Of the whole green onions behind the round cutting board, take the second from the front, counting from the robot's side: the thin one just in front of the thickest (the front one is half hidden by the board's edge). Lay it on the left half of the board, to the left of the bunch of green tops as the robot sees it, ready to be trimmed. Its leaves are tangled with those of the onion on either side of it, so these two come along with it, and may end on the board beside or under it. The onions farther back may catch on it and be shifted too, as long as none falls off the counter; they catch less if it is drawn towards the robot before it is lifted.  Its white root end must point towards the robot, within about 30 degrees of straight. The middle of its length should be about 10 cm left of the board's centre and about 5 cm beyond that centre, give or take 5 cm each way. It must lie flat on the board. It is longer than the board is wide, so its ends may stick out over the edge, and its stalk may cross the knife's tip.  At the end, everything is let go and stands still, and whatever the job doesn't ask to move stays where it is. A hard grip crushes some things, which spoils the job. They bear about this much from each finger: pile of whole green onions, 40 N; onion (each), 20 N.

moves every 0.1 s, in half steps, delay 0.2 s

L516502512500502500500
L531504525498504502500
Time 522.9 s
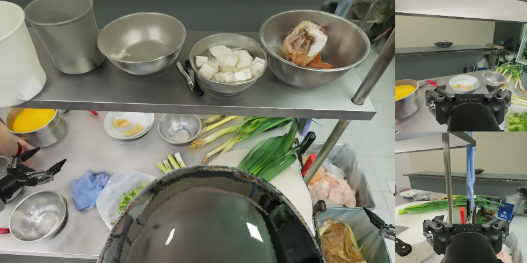C552 R613670324464529589593502537102e584679197 L389665363541526587591499458102e396682224

L560508544498510502500e470484518
L580508558497512503500e460480526
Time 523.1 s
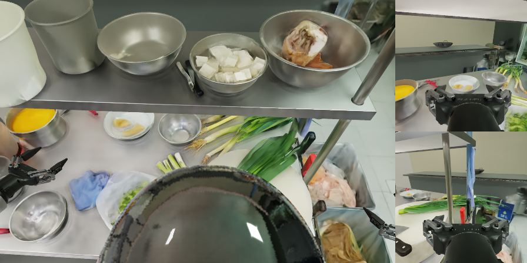C552 R613670324464529589593502537102e584679197 L391666364541527587591498457102e395682225

L599518564495516505500
L610516569495518503500
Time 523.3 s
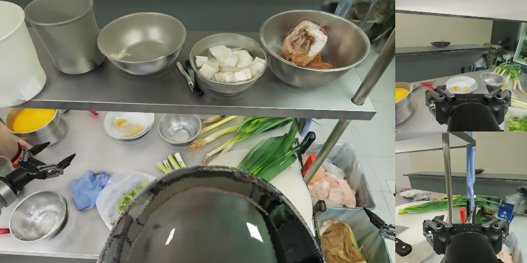C552 R613670324464529589593502537102e584679197 L397666369544528586589499455102e392681228

L614518569495516503500
L612522567495516505500e453472568
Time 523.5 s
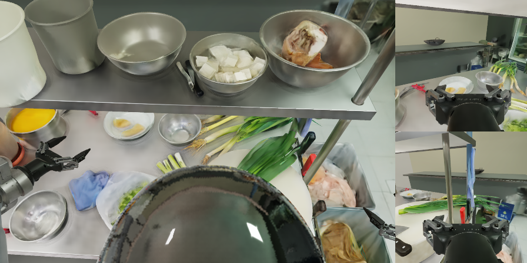C552 R613670324464529589593502537102e584679197 L407668376548530582586499450102e389680233

L616524562495516505500e448462569
L613528557494516507500
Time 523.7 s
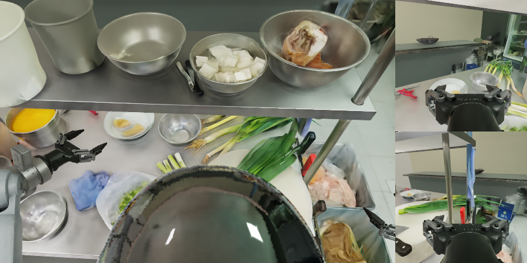C552 R613670324464529589593502537102e584679197 L419670383552532579584499445102e386679240

L618530552493518505500
L618528550492516507500
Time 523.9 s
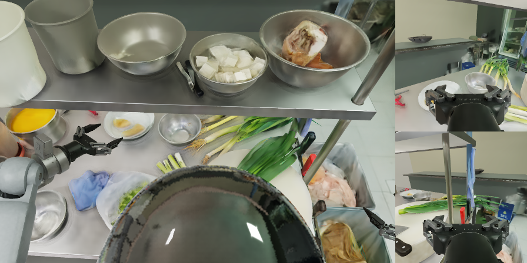C552 R613670324464529589593502537102e584679197 L430672390556534576581500441102e381676248

L617530544492516507500e489478592
L623528539495516505500e495476591
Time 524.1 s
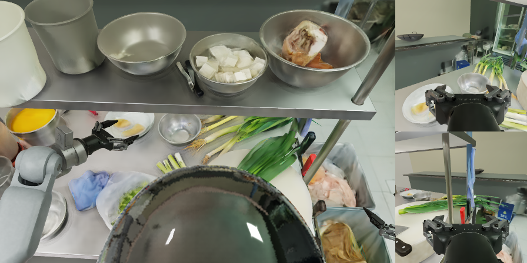C552 R613670324464529589593502537102e584679197 L443675395560537571577500436102e380675257

L615534537494514507500
L618534531492514507500
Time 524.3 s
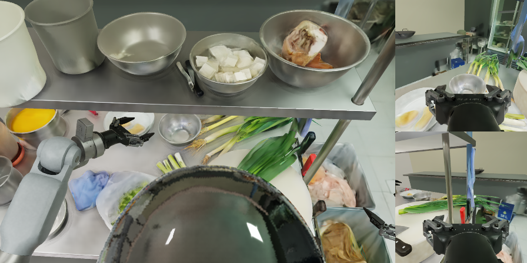C552 R613670324464529589593502537102e584679197 L455678399563540567573500432102e380674266

L614534531494514507500e534496589
L610534530494514507500e526482587
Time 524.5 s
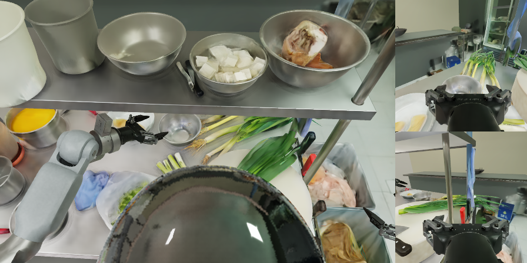C552 R613670324464529589593502537102e584679197 L467681402565543563569500428102e382674275

L607536525494514507500
L606536523494512507500
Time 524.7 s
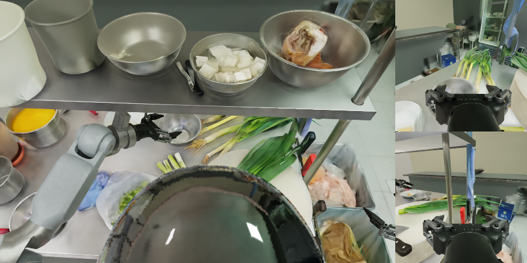C552 R613670324464529589593502537102e584679197 L479684405567545559566500425102e386673284

L604538518492512507500e539476578
L601538517494512509500e541474576
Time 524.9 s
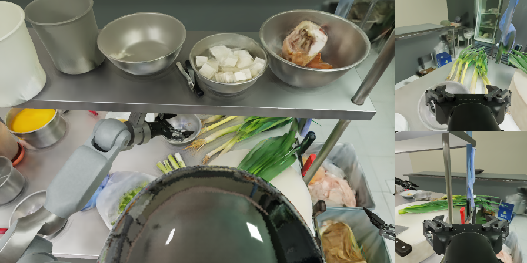C552 R613670324464529589593502537102e584679197 L490688408569548555562501422102e390672293

L594536518496510509500
L595538514494510507500
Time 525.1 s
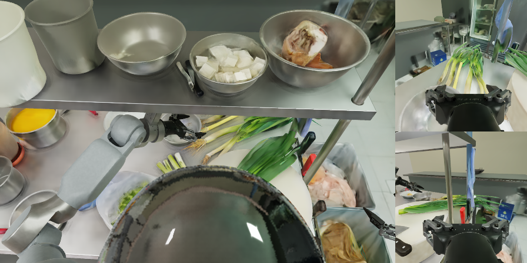C552 R613670324464529589593502537102e584679197 L503692410570552549558500418102e396670302

L582534509494508507500
L570530507494508507500
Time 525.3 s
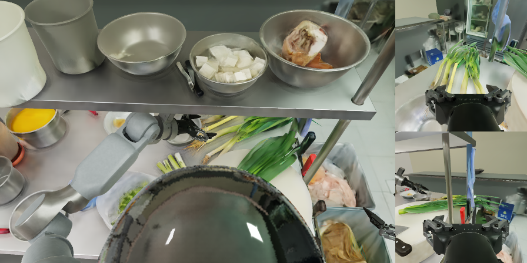C552 R613670324464529589593502537102e584679197 L514696411571554546554500416102e401668308

L550522507497506505500
L536518504
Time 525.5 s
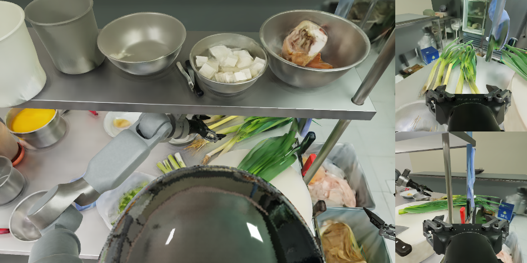C552 R613670324464529589593502537102e584679197 L521698411571556543552500414102e406667313

L516512503e505484515
L506504501e496482511
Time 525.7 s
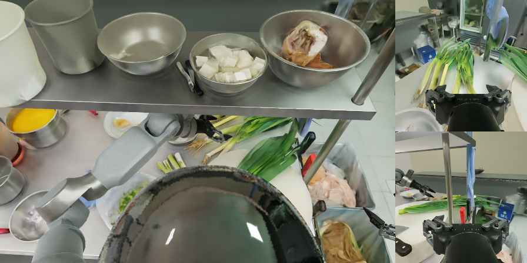C552 R613670324464529589593502537102e584679197 L525700412571557542551500414102e409666315

L495500505
hold
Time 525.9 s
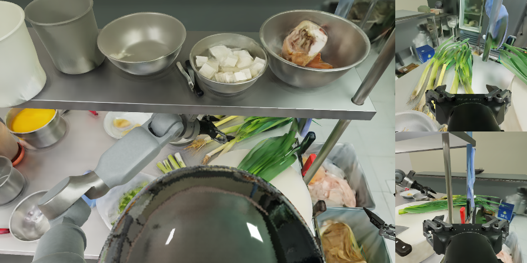C552 R613670324464529589593502537102e584679197 L526701411571557541551500414102e409666316

hold
hold
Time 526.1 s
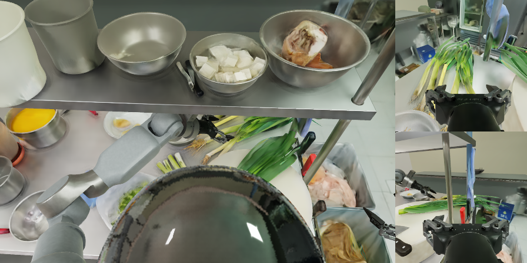C552 R613670324464529589593502537102e584679197 L526701412570557542551500414102e409665317

hold
L516502510500502502500
L533504519
L556508533
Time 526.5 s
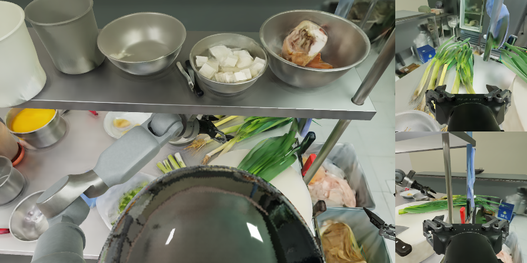C552 R613670324464529589593502537102e584679197 L527701412570558541551500414102e410664318

L567520541498502502500e566470547
L567532541497502505500e571464550
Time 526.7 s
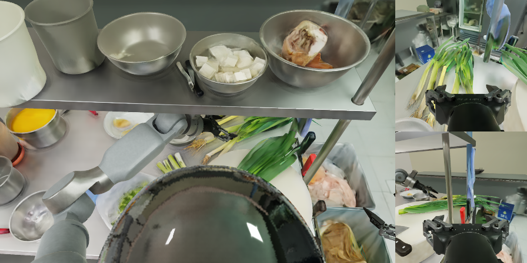C552 R613670324464529589593502537102e584679197 L532701415571558541550501413102e415663321

L555538549498500508500
L550548541497498505500
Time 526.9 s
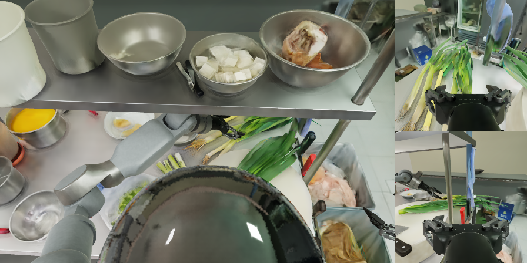C552 R613670324464529589593502537102e584679197 L539703418571558539549500413102e420661324

L545552536497498505500
L535554530497498505500e565474522
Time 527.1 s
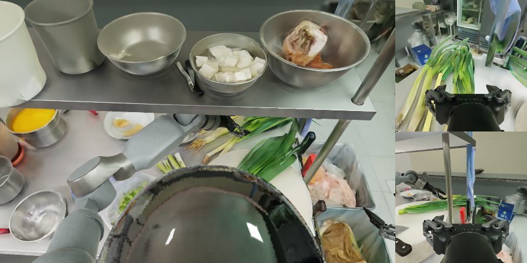C552 R613670324464529589593502537102e584679197 L547708423570560539549500413102e430659328

L527550526497498505500e559472519
L513546523498498508500
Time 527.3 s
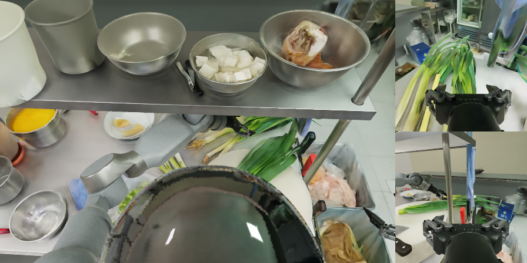C552 R613670324464529589593502537102e584679197 L550711425569561538549499413102e436658330

L511542515
L506534511
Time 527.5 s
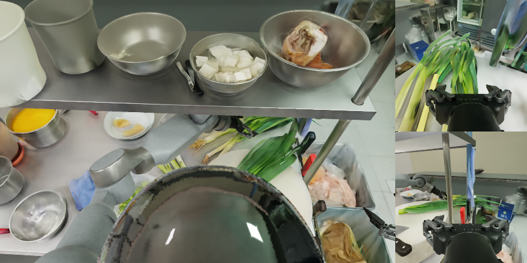C552 R613670324464529589593502537102e584679197 L553716427568563538549500413102e441655332

L502528509499500504500
L501516504499500504478
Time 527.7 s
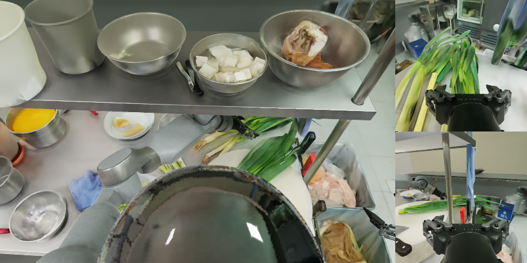C552 R613670324464529589593502537102e584679197 L555720428567563538549500413102e445655332

L501502504500500502478
L499498504500500500472e498484508
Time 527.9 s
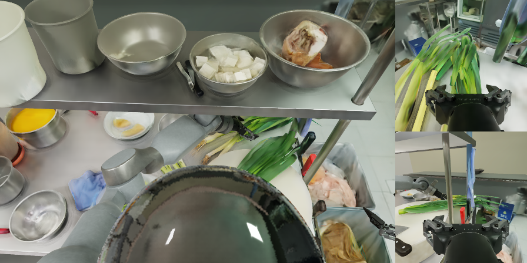C552 R613670324464529589593502537102e584679197 L555723428567564537549500413099e447655332

L500498500500500500483e496484507
L496500501502500502482
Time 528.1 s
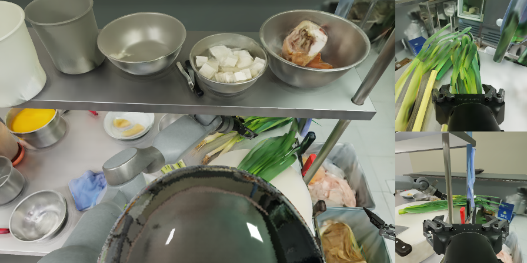C552 R613670324464529589593502537102e584679197 L555723429567565537549499413081e448654332

L498498502502500500489
L498500502500500500493
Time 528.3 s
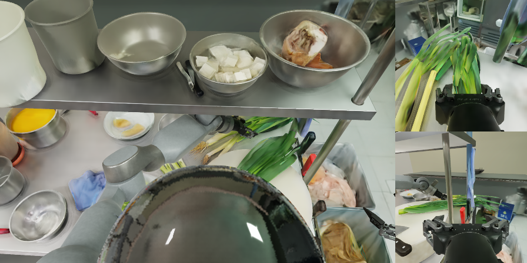C552 R613670324464529589593502537102e584679197 L555722429567565537549500413069e448653333

hold
hold
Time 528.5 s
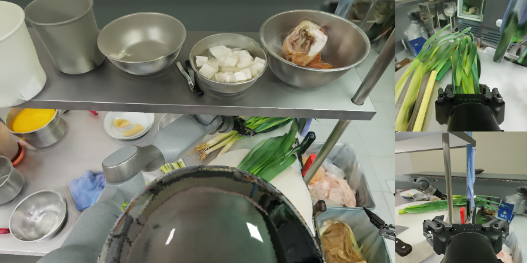C552 R613670324464529589593502537102e584679197 L555722429567564537549500413062e448653333

hold
hold
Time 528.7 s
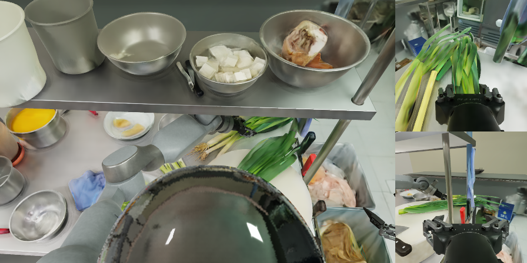C552 R613670324464529589593502537102e584679197 L555722429567565537549500413062e447653333

hold
L490500488500502500495
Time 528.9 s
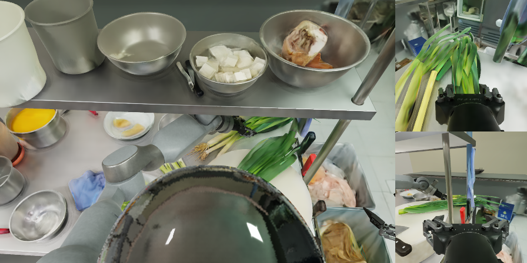C552 R613670324464529589593502537102e584679197 L555722429567565537549500413062e447653333

L481498473500504502506
L478494460498506502500
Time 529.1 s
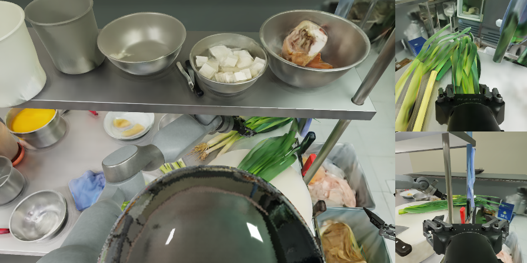C552 R613670324464529589593502537102e584679197 L555722428567565537549500413062e446653333

L484490452498508502500
L485484448497508503500
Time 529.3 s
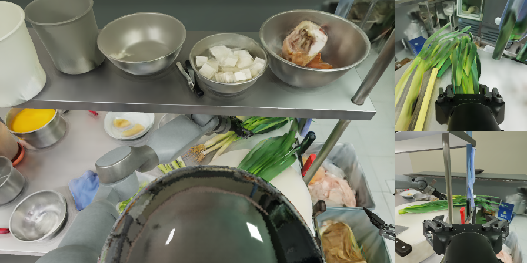C552 R613670324464529589593502537102e584679197 L551722426566565537548501412061e442653333

L487480446497510503506
L487470446497510503500e448472505
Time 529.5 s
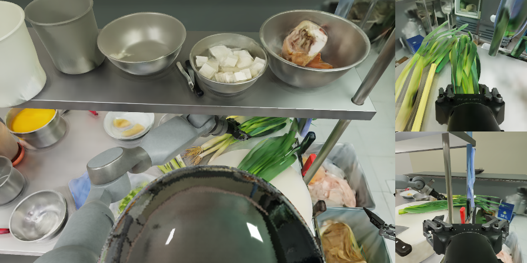C552 R613670324464529589593502537102e584679197 L547722421565568534546500411060e435654332

L485466448497508503500e447464507
L481452457499506504500
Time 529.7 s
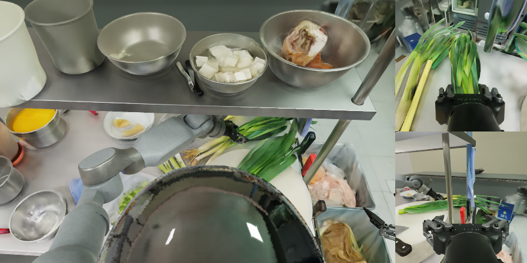C552 R613670324464529589593502537102e584679197 L545721416565569531544499410059e430652332

L480444461499502504506
L478434467500500502500
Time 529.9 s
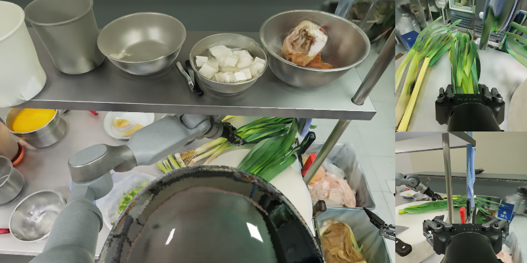C552 R613670324464529589593502537102e584679197 L542718413564571530543500410059e426649332

L480424469500498500500e448446503
L473424466502494498500e438428503
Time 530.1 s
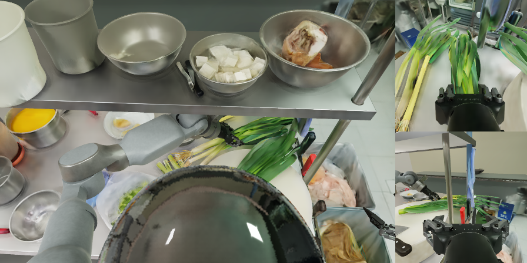C552 R613670324464529589593502537102e584679197 L539715409562573530543500410058e421647332

L465430462504494499500
L463440451503492497500
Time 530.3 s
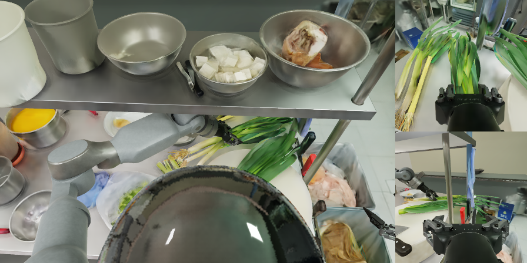C552 R613670324464529589593502537102e584679197 L534706406561573532547499412058e413641331

L466440450503488495500e433462478
L466442450505488495500e436468472
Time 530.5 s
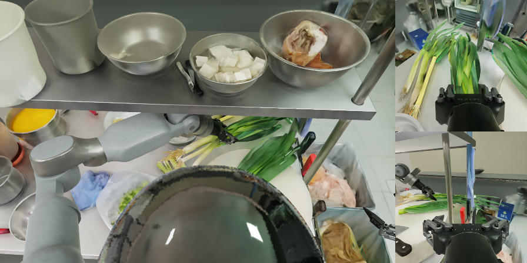C552 R613670324464529589593502537102e584679197 L530702404560572534549500413058e408637330

L470448451508488493500
L480460459506490493500
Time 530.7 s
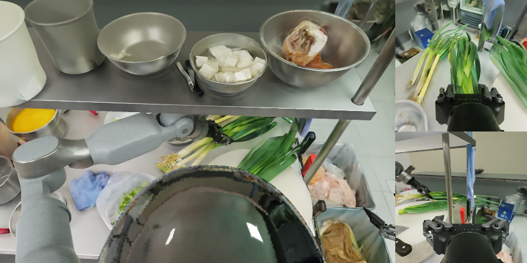C552 R613670324464529589593502537102e584679197 L525697400559571538555500416058e401634328

L489466467504492493500e467476483
L500476482503496495500e483474494
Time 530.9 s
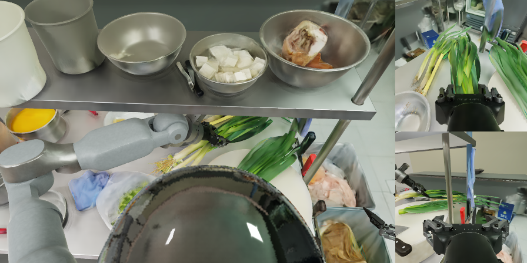C552 R613670324464529589593502537102e584679197 L520693395557570543560501420058e395632324

L503484495
L509490498
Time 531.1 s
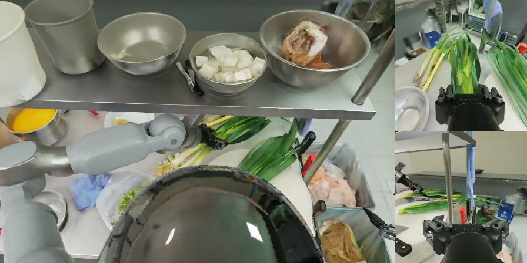C552 R613670324464529589593502537102e584679197 L520692393558568545561500421058e393631323

L506490499500502498506
L506490499
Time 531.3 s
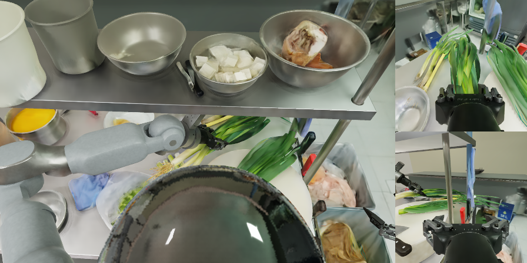C552 R613670324464529589593502537102e584679197 L520692393557568545561500421058e393630323

L506492501
L504494501
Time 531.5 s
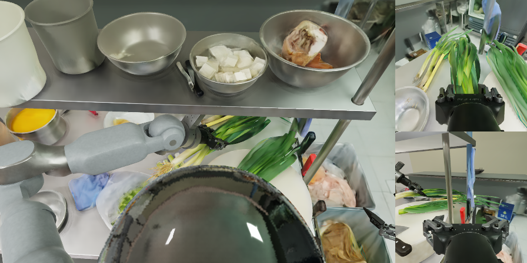C552 R613670324464529589593502537102e584679197 L520691392558568545561500421057e393630323

L504494501
L502496502
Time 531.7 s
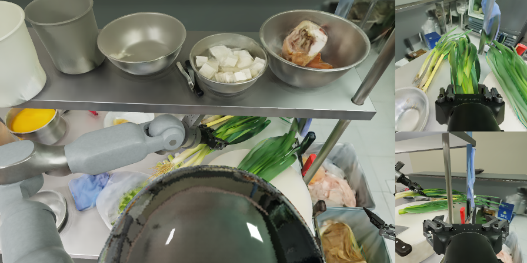C552 R613670324464529589593502537102e584679197 L520691392558568545561500421057e393630323

hold
hold
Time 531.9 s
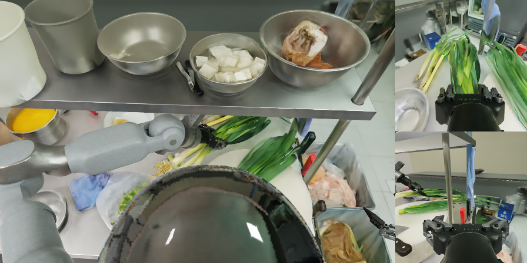C552 R613670324464529589593502537102e584679197 L520691393558568545561500421057e393630323

hold
L484496486500492500500
L469494473500484500500
L454494447500474500500
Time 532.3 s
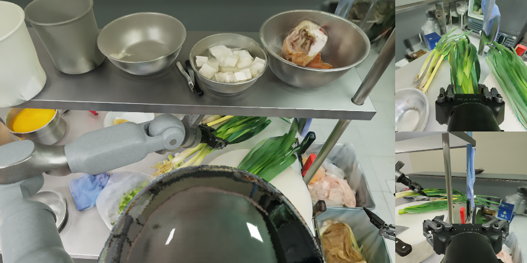C552 R613670324464529589593502537102e584679197 L520690393558568546562500421057e392630323

L447496431498468500500e465482474
L458496411498468502500e477480483
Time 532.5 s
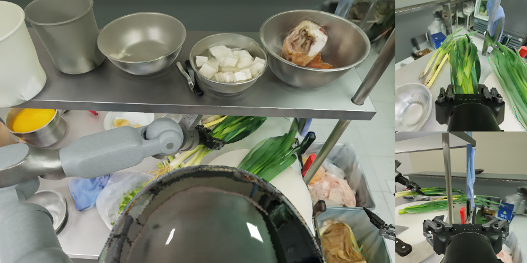C552 R613670324464529589593502537102e584679197 L516689391554567551568501427057e389630321

L465496407497468503500
L483504398495472503500
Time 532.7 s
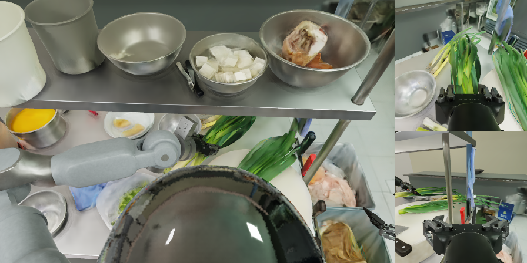C552 R613670324464529589593502537102e584679197 L509688383544568559580500440057e386630318

L497506397495472503500
L504506403493476503500
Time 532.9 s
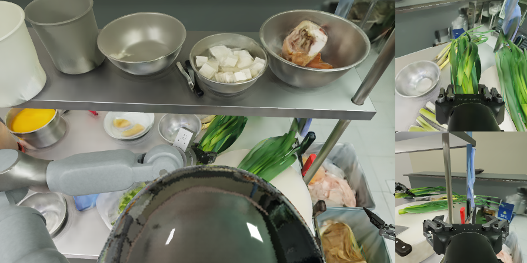C552 R613670324464529589593502537102e584679197 L506688376538568562585500448057e387630319

L503508409491480502500
L500510422496484501500
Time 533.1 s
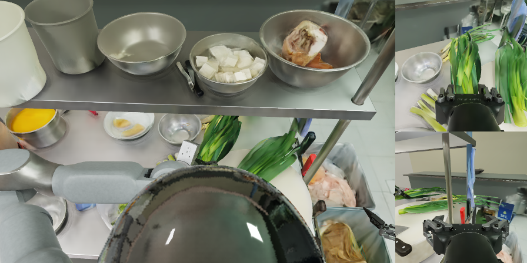C552 R613670324464529589593502537102e584679197 L505688367530570565591501458057e391632321

L502514425496488501500
L500526441496494501500e548420545
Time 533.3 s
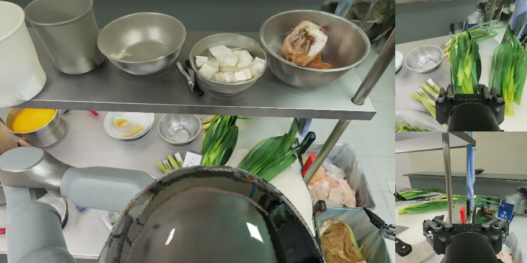C552 R613670324464529589593502537102e584679197 L505688359525571566594500465057e397634325

L497528465501498504500e540432533
L495532476
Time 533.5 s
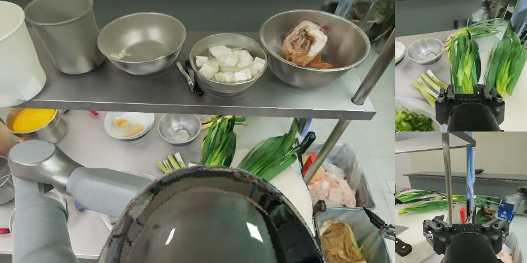C552 R613670324464529589593502537102e584679197 L506690352523572565595498469057e402630329

L498528481
L498518491e513482507
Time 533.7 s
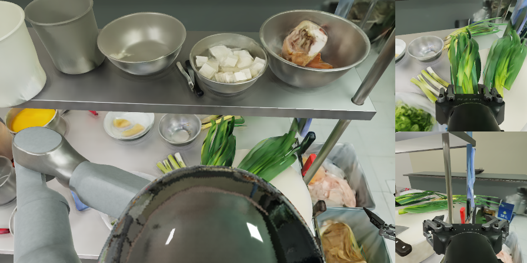C552 R613670324464529589593502537102e584679197 L506692349521572566595499470057e405625332

L497512493e509480506
L496502499
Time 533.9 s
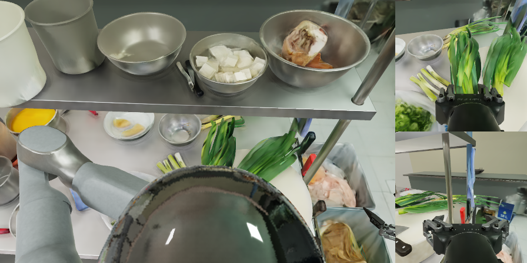C552 R613670324464529589593502537102e584679197 L506694348521572566595499470056e407624332

L497504497500500502506
L497504497
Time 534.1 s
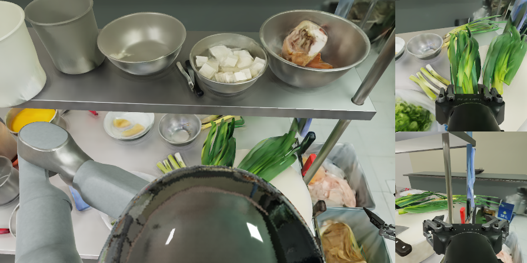C552 R613670324464529589593502537102e584679197 L506695348521572566595500470056e408622333

L497506497
L496504499
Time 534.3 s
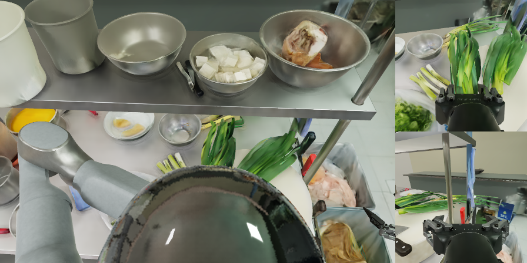C552 R613670324464529589593502537102e584679197 L506695348521572566595500470056e408622333

hold
hold
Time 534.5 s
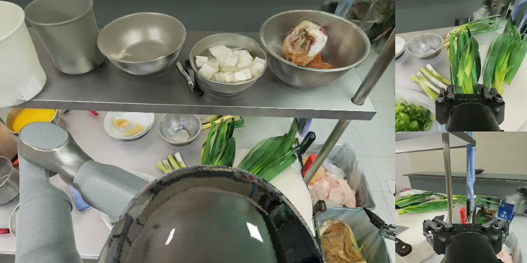C552 R613670324464529589593502537102e584679197 L506695348521572566595500470056e408622333

hold
L498502500500500500516
L496502501500500500516
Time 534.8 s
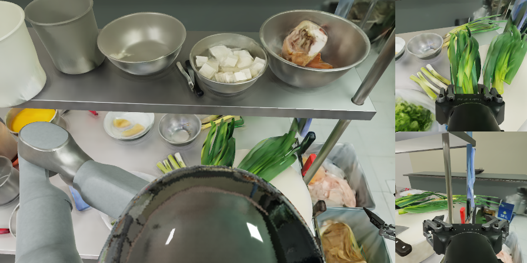C552 R613670324464529589593502537102e584679197 L506695348521572566595500470056e408622333

L494502501500500500523e503458505
L492502500500500500515e507444506
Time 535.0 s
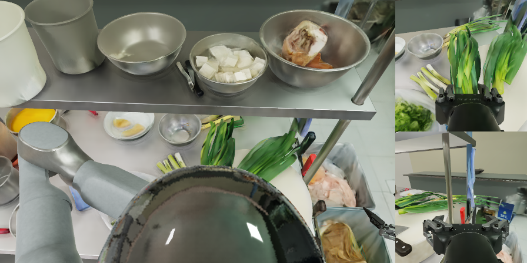C552 R613670324464529589593502537102e584679197 L506695348521572566595500470063e408621333

L496482501500502500509
L498468498
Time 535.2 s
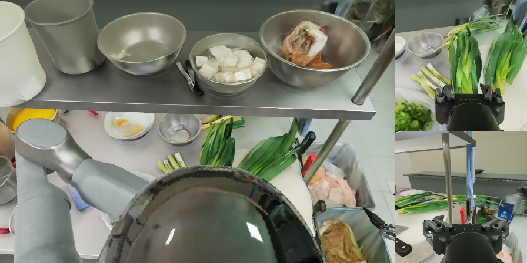C552 R613670324464529589593502537102e584679197 L505695348521572566596500470076e408618333

L500442500e503434497
L500428500e503418495
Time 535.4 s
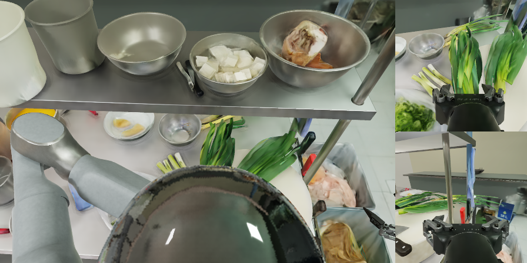C552 R613670324464529589593502537102e584679197 L504692348521573565595500470082e407612333

L492416509504506499510
L481418512506510499510
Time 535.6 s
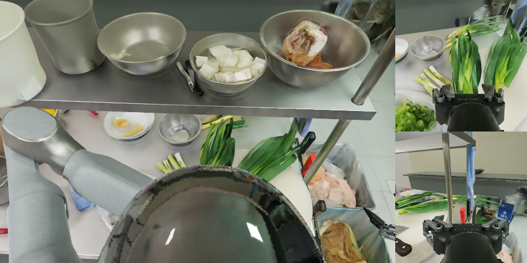C552 R613670324464529589593502537102e584679197 L504687348520573565595500470082e406607332

L467434520507512497514e414450435
L463448521507516497509e401462419
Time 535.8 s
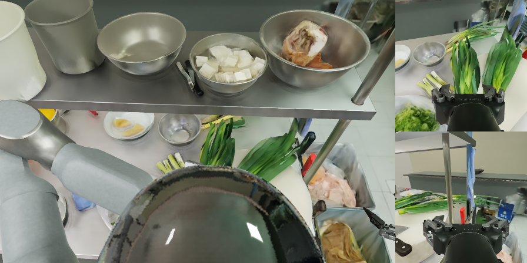C552 R613670324464529589593502537102e584679197 L503679349522572566595500468087e402601329

L461468518504512499509
L473478513504510499505
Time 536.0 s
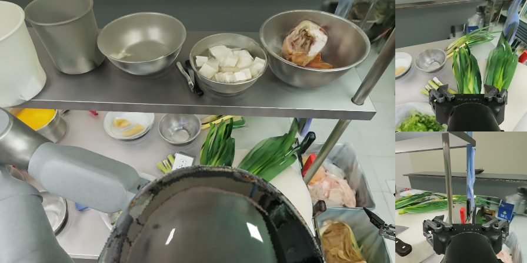C552 R613670324464529589593502537102e584679197 L500673351527570566593500462095e394597323

L487490505502506498500
L494498501
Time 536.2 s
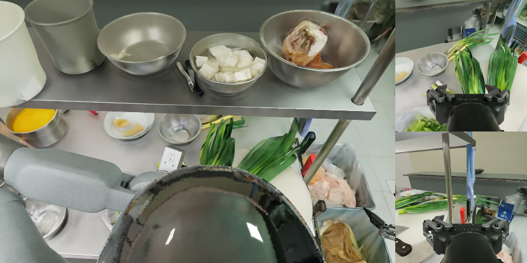C552 R613670324464529589593502537102e584679197 L496669353530569566591500459099e386595316

hold
hold
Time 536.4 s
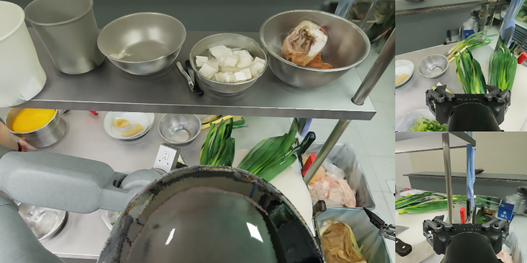C552 R613670324464529589593502537102e584679197 L495668354531568566590500457101e382596313

hold
hold
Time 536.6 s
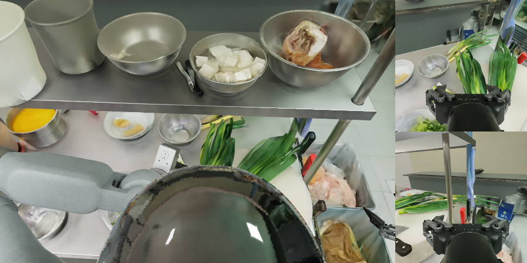C552 R613670324464529589593502537102e584679197 L495669354531568566590500457101e382596313

hold
hold
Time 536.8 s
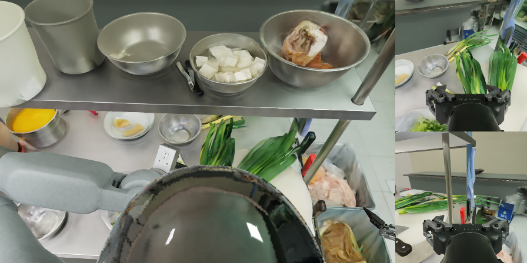C552 R613670324464529589593502537102e584679197 L495669354531568566590500457101e382596313

hold
hold
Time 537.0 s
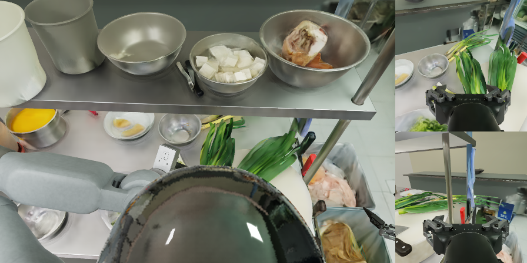C552 R613670324464529589593502537102e584679197 L495669354531568566590500457101e382596313

hold
hold
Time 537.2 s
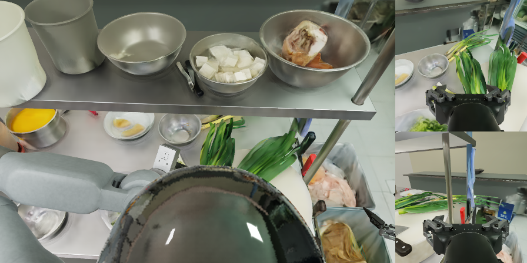C552 R613670324464529589593502537102e584679197 L495669354531568566590500457101e382596313

hold
hold
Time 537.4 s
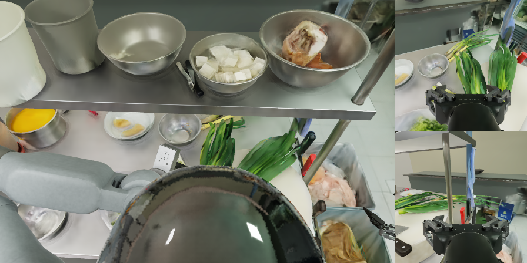C552 R613670324464529589593502537102e584679197 L495669354531568566590500457101e382596313

hold
hold
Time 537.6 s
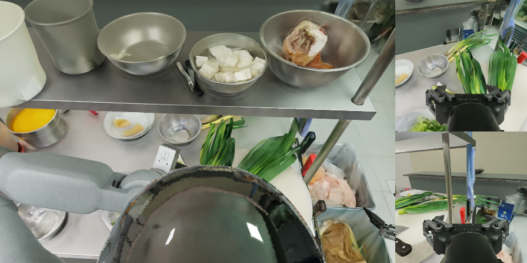C552 R613670324464529589593502537102e584679197 L495669354531568566590500457101e382596313

done
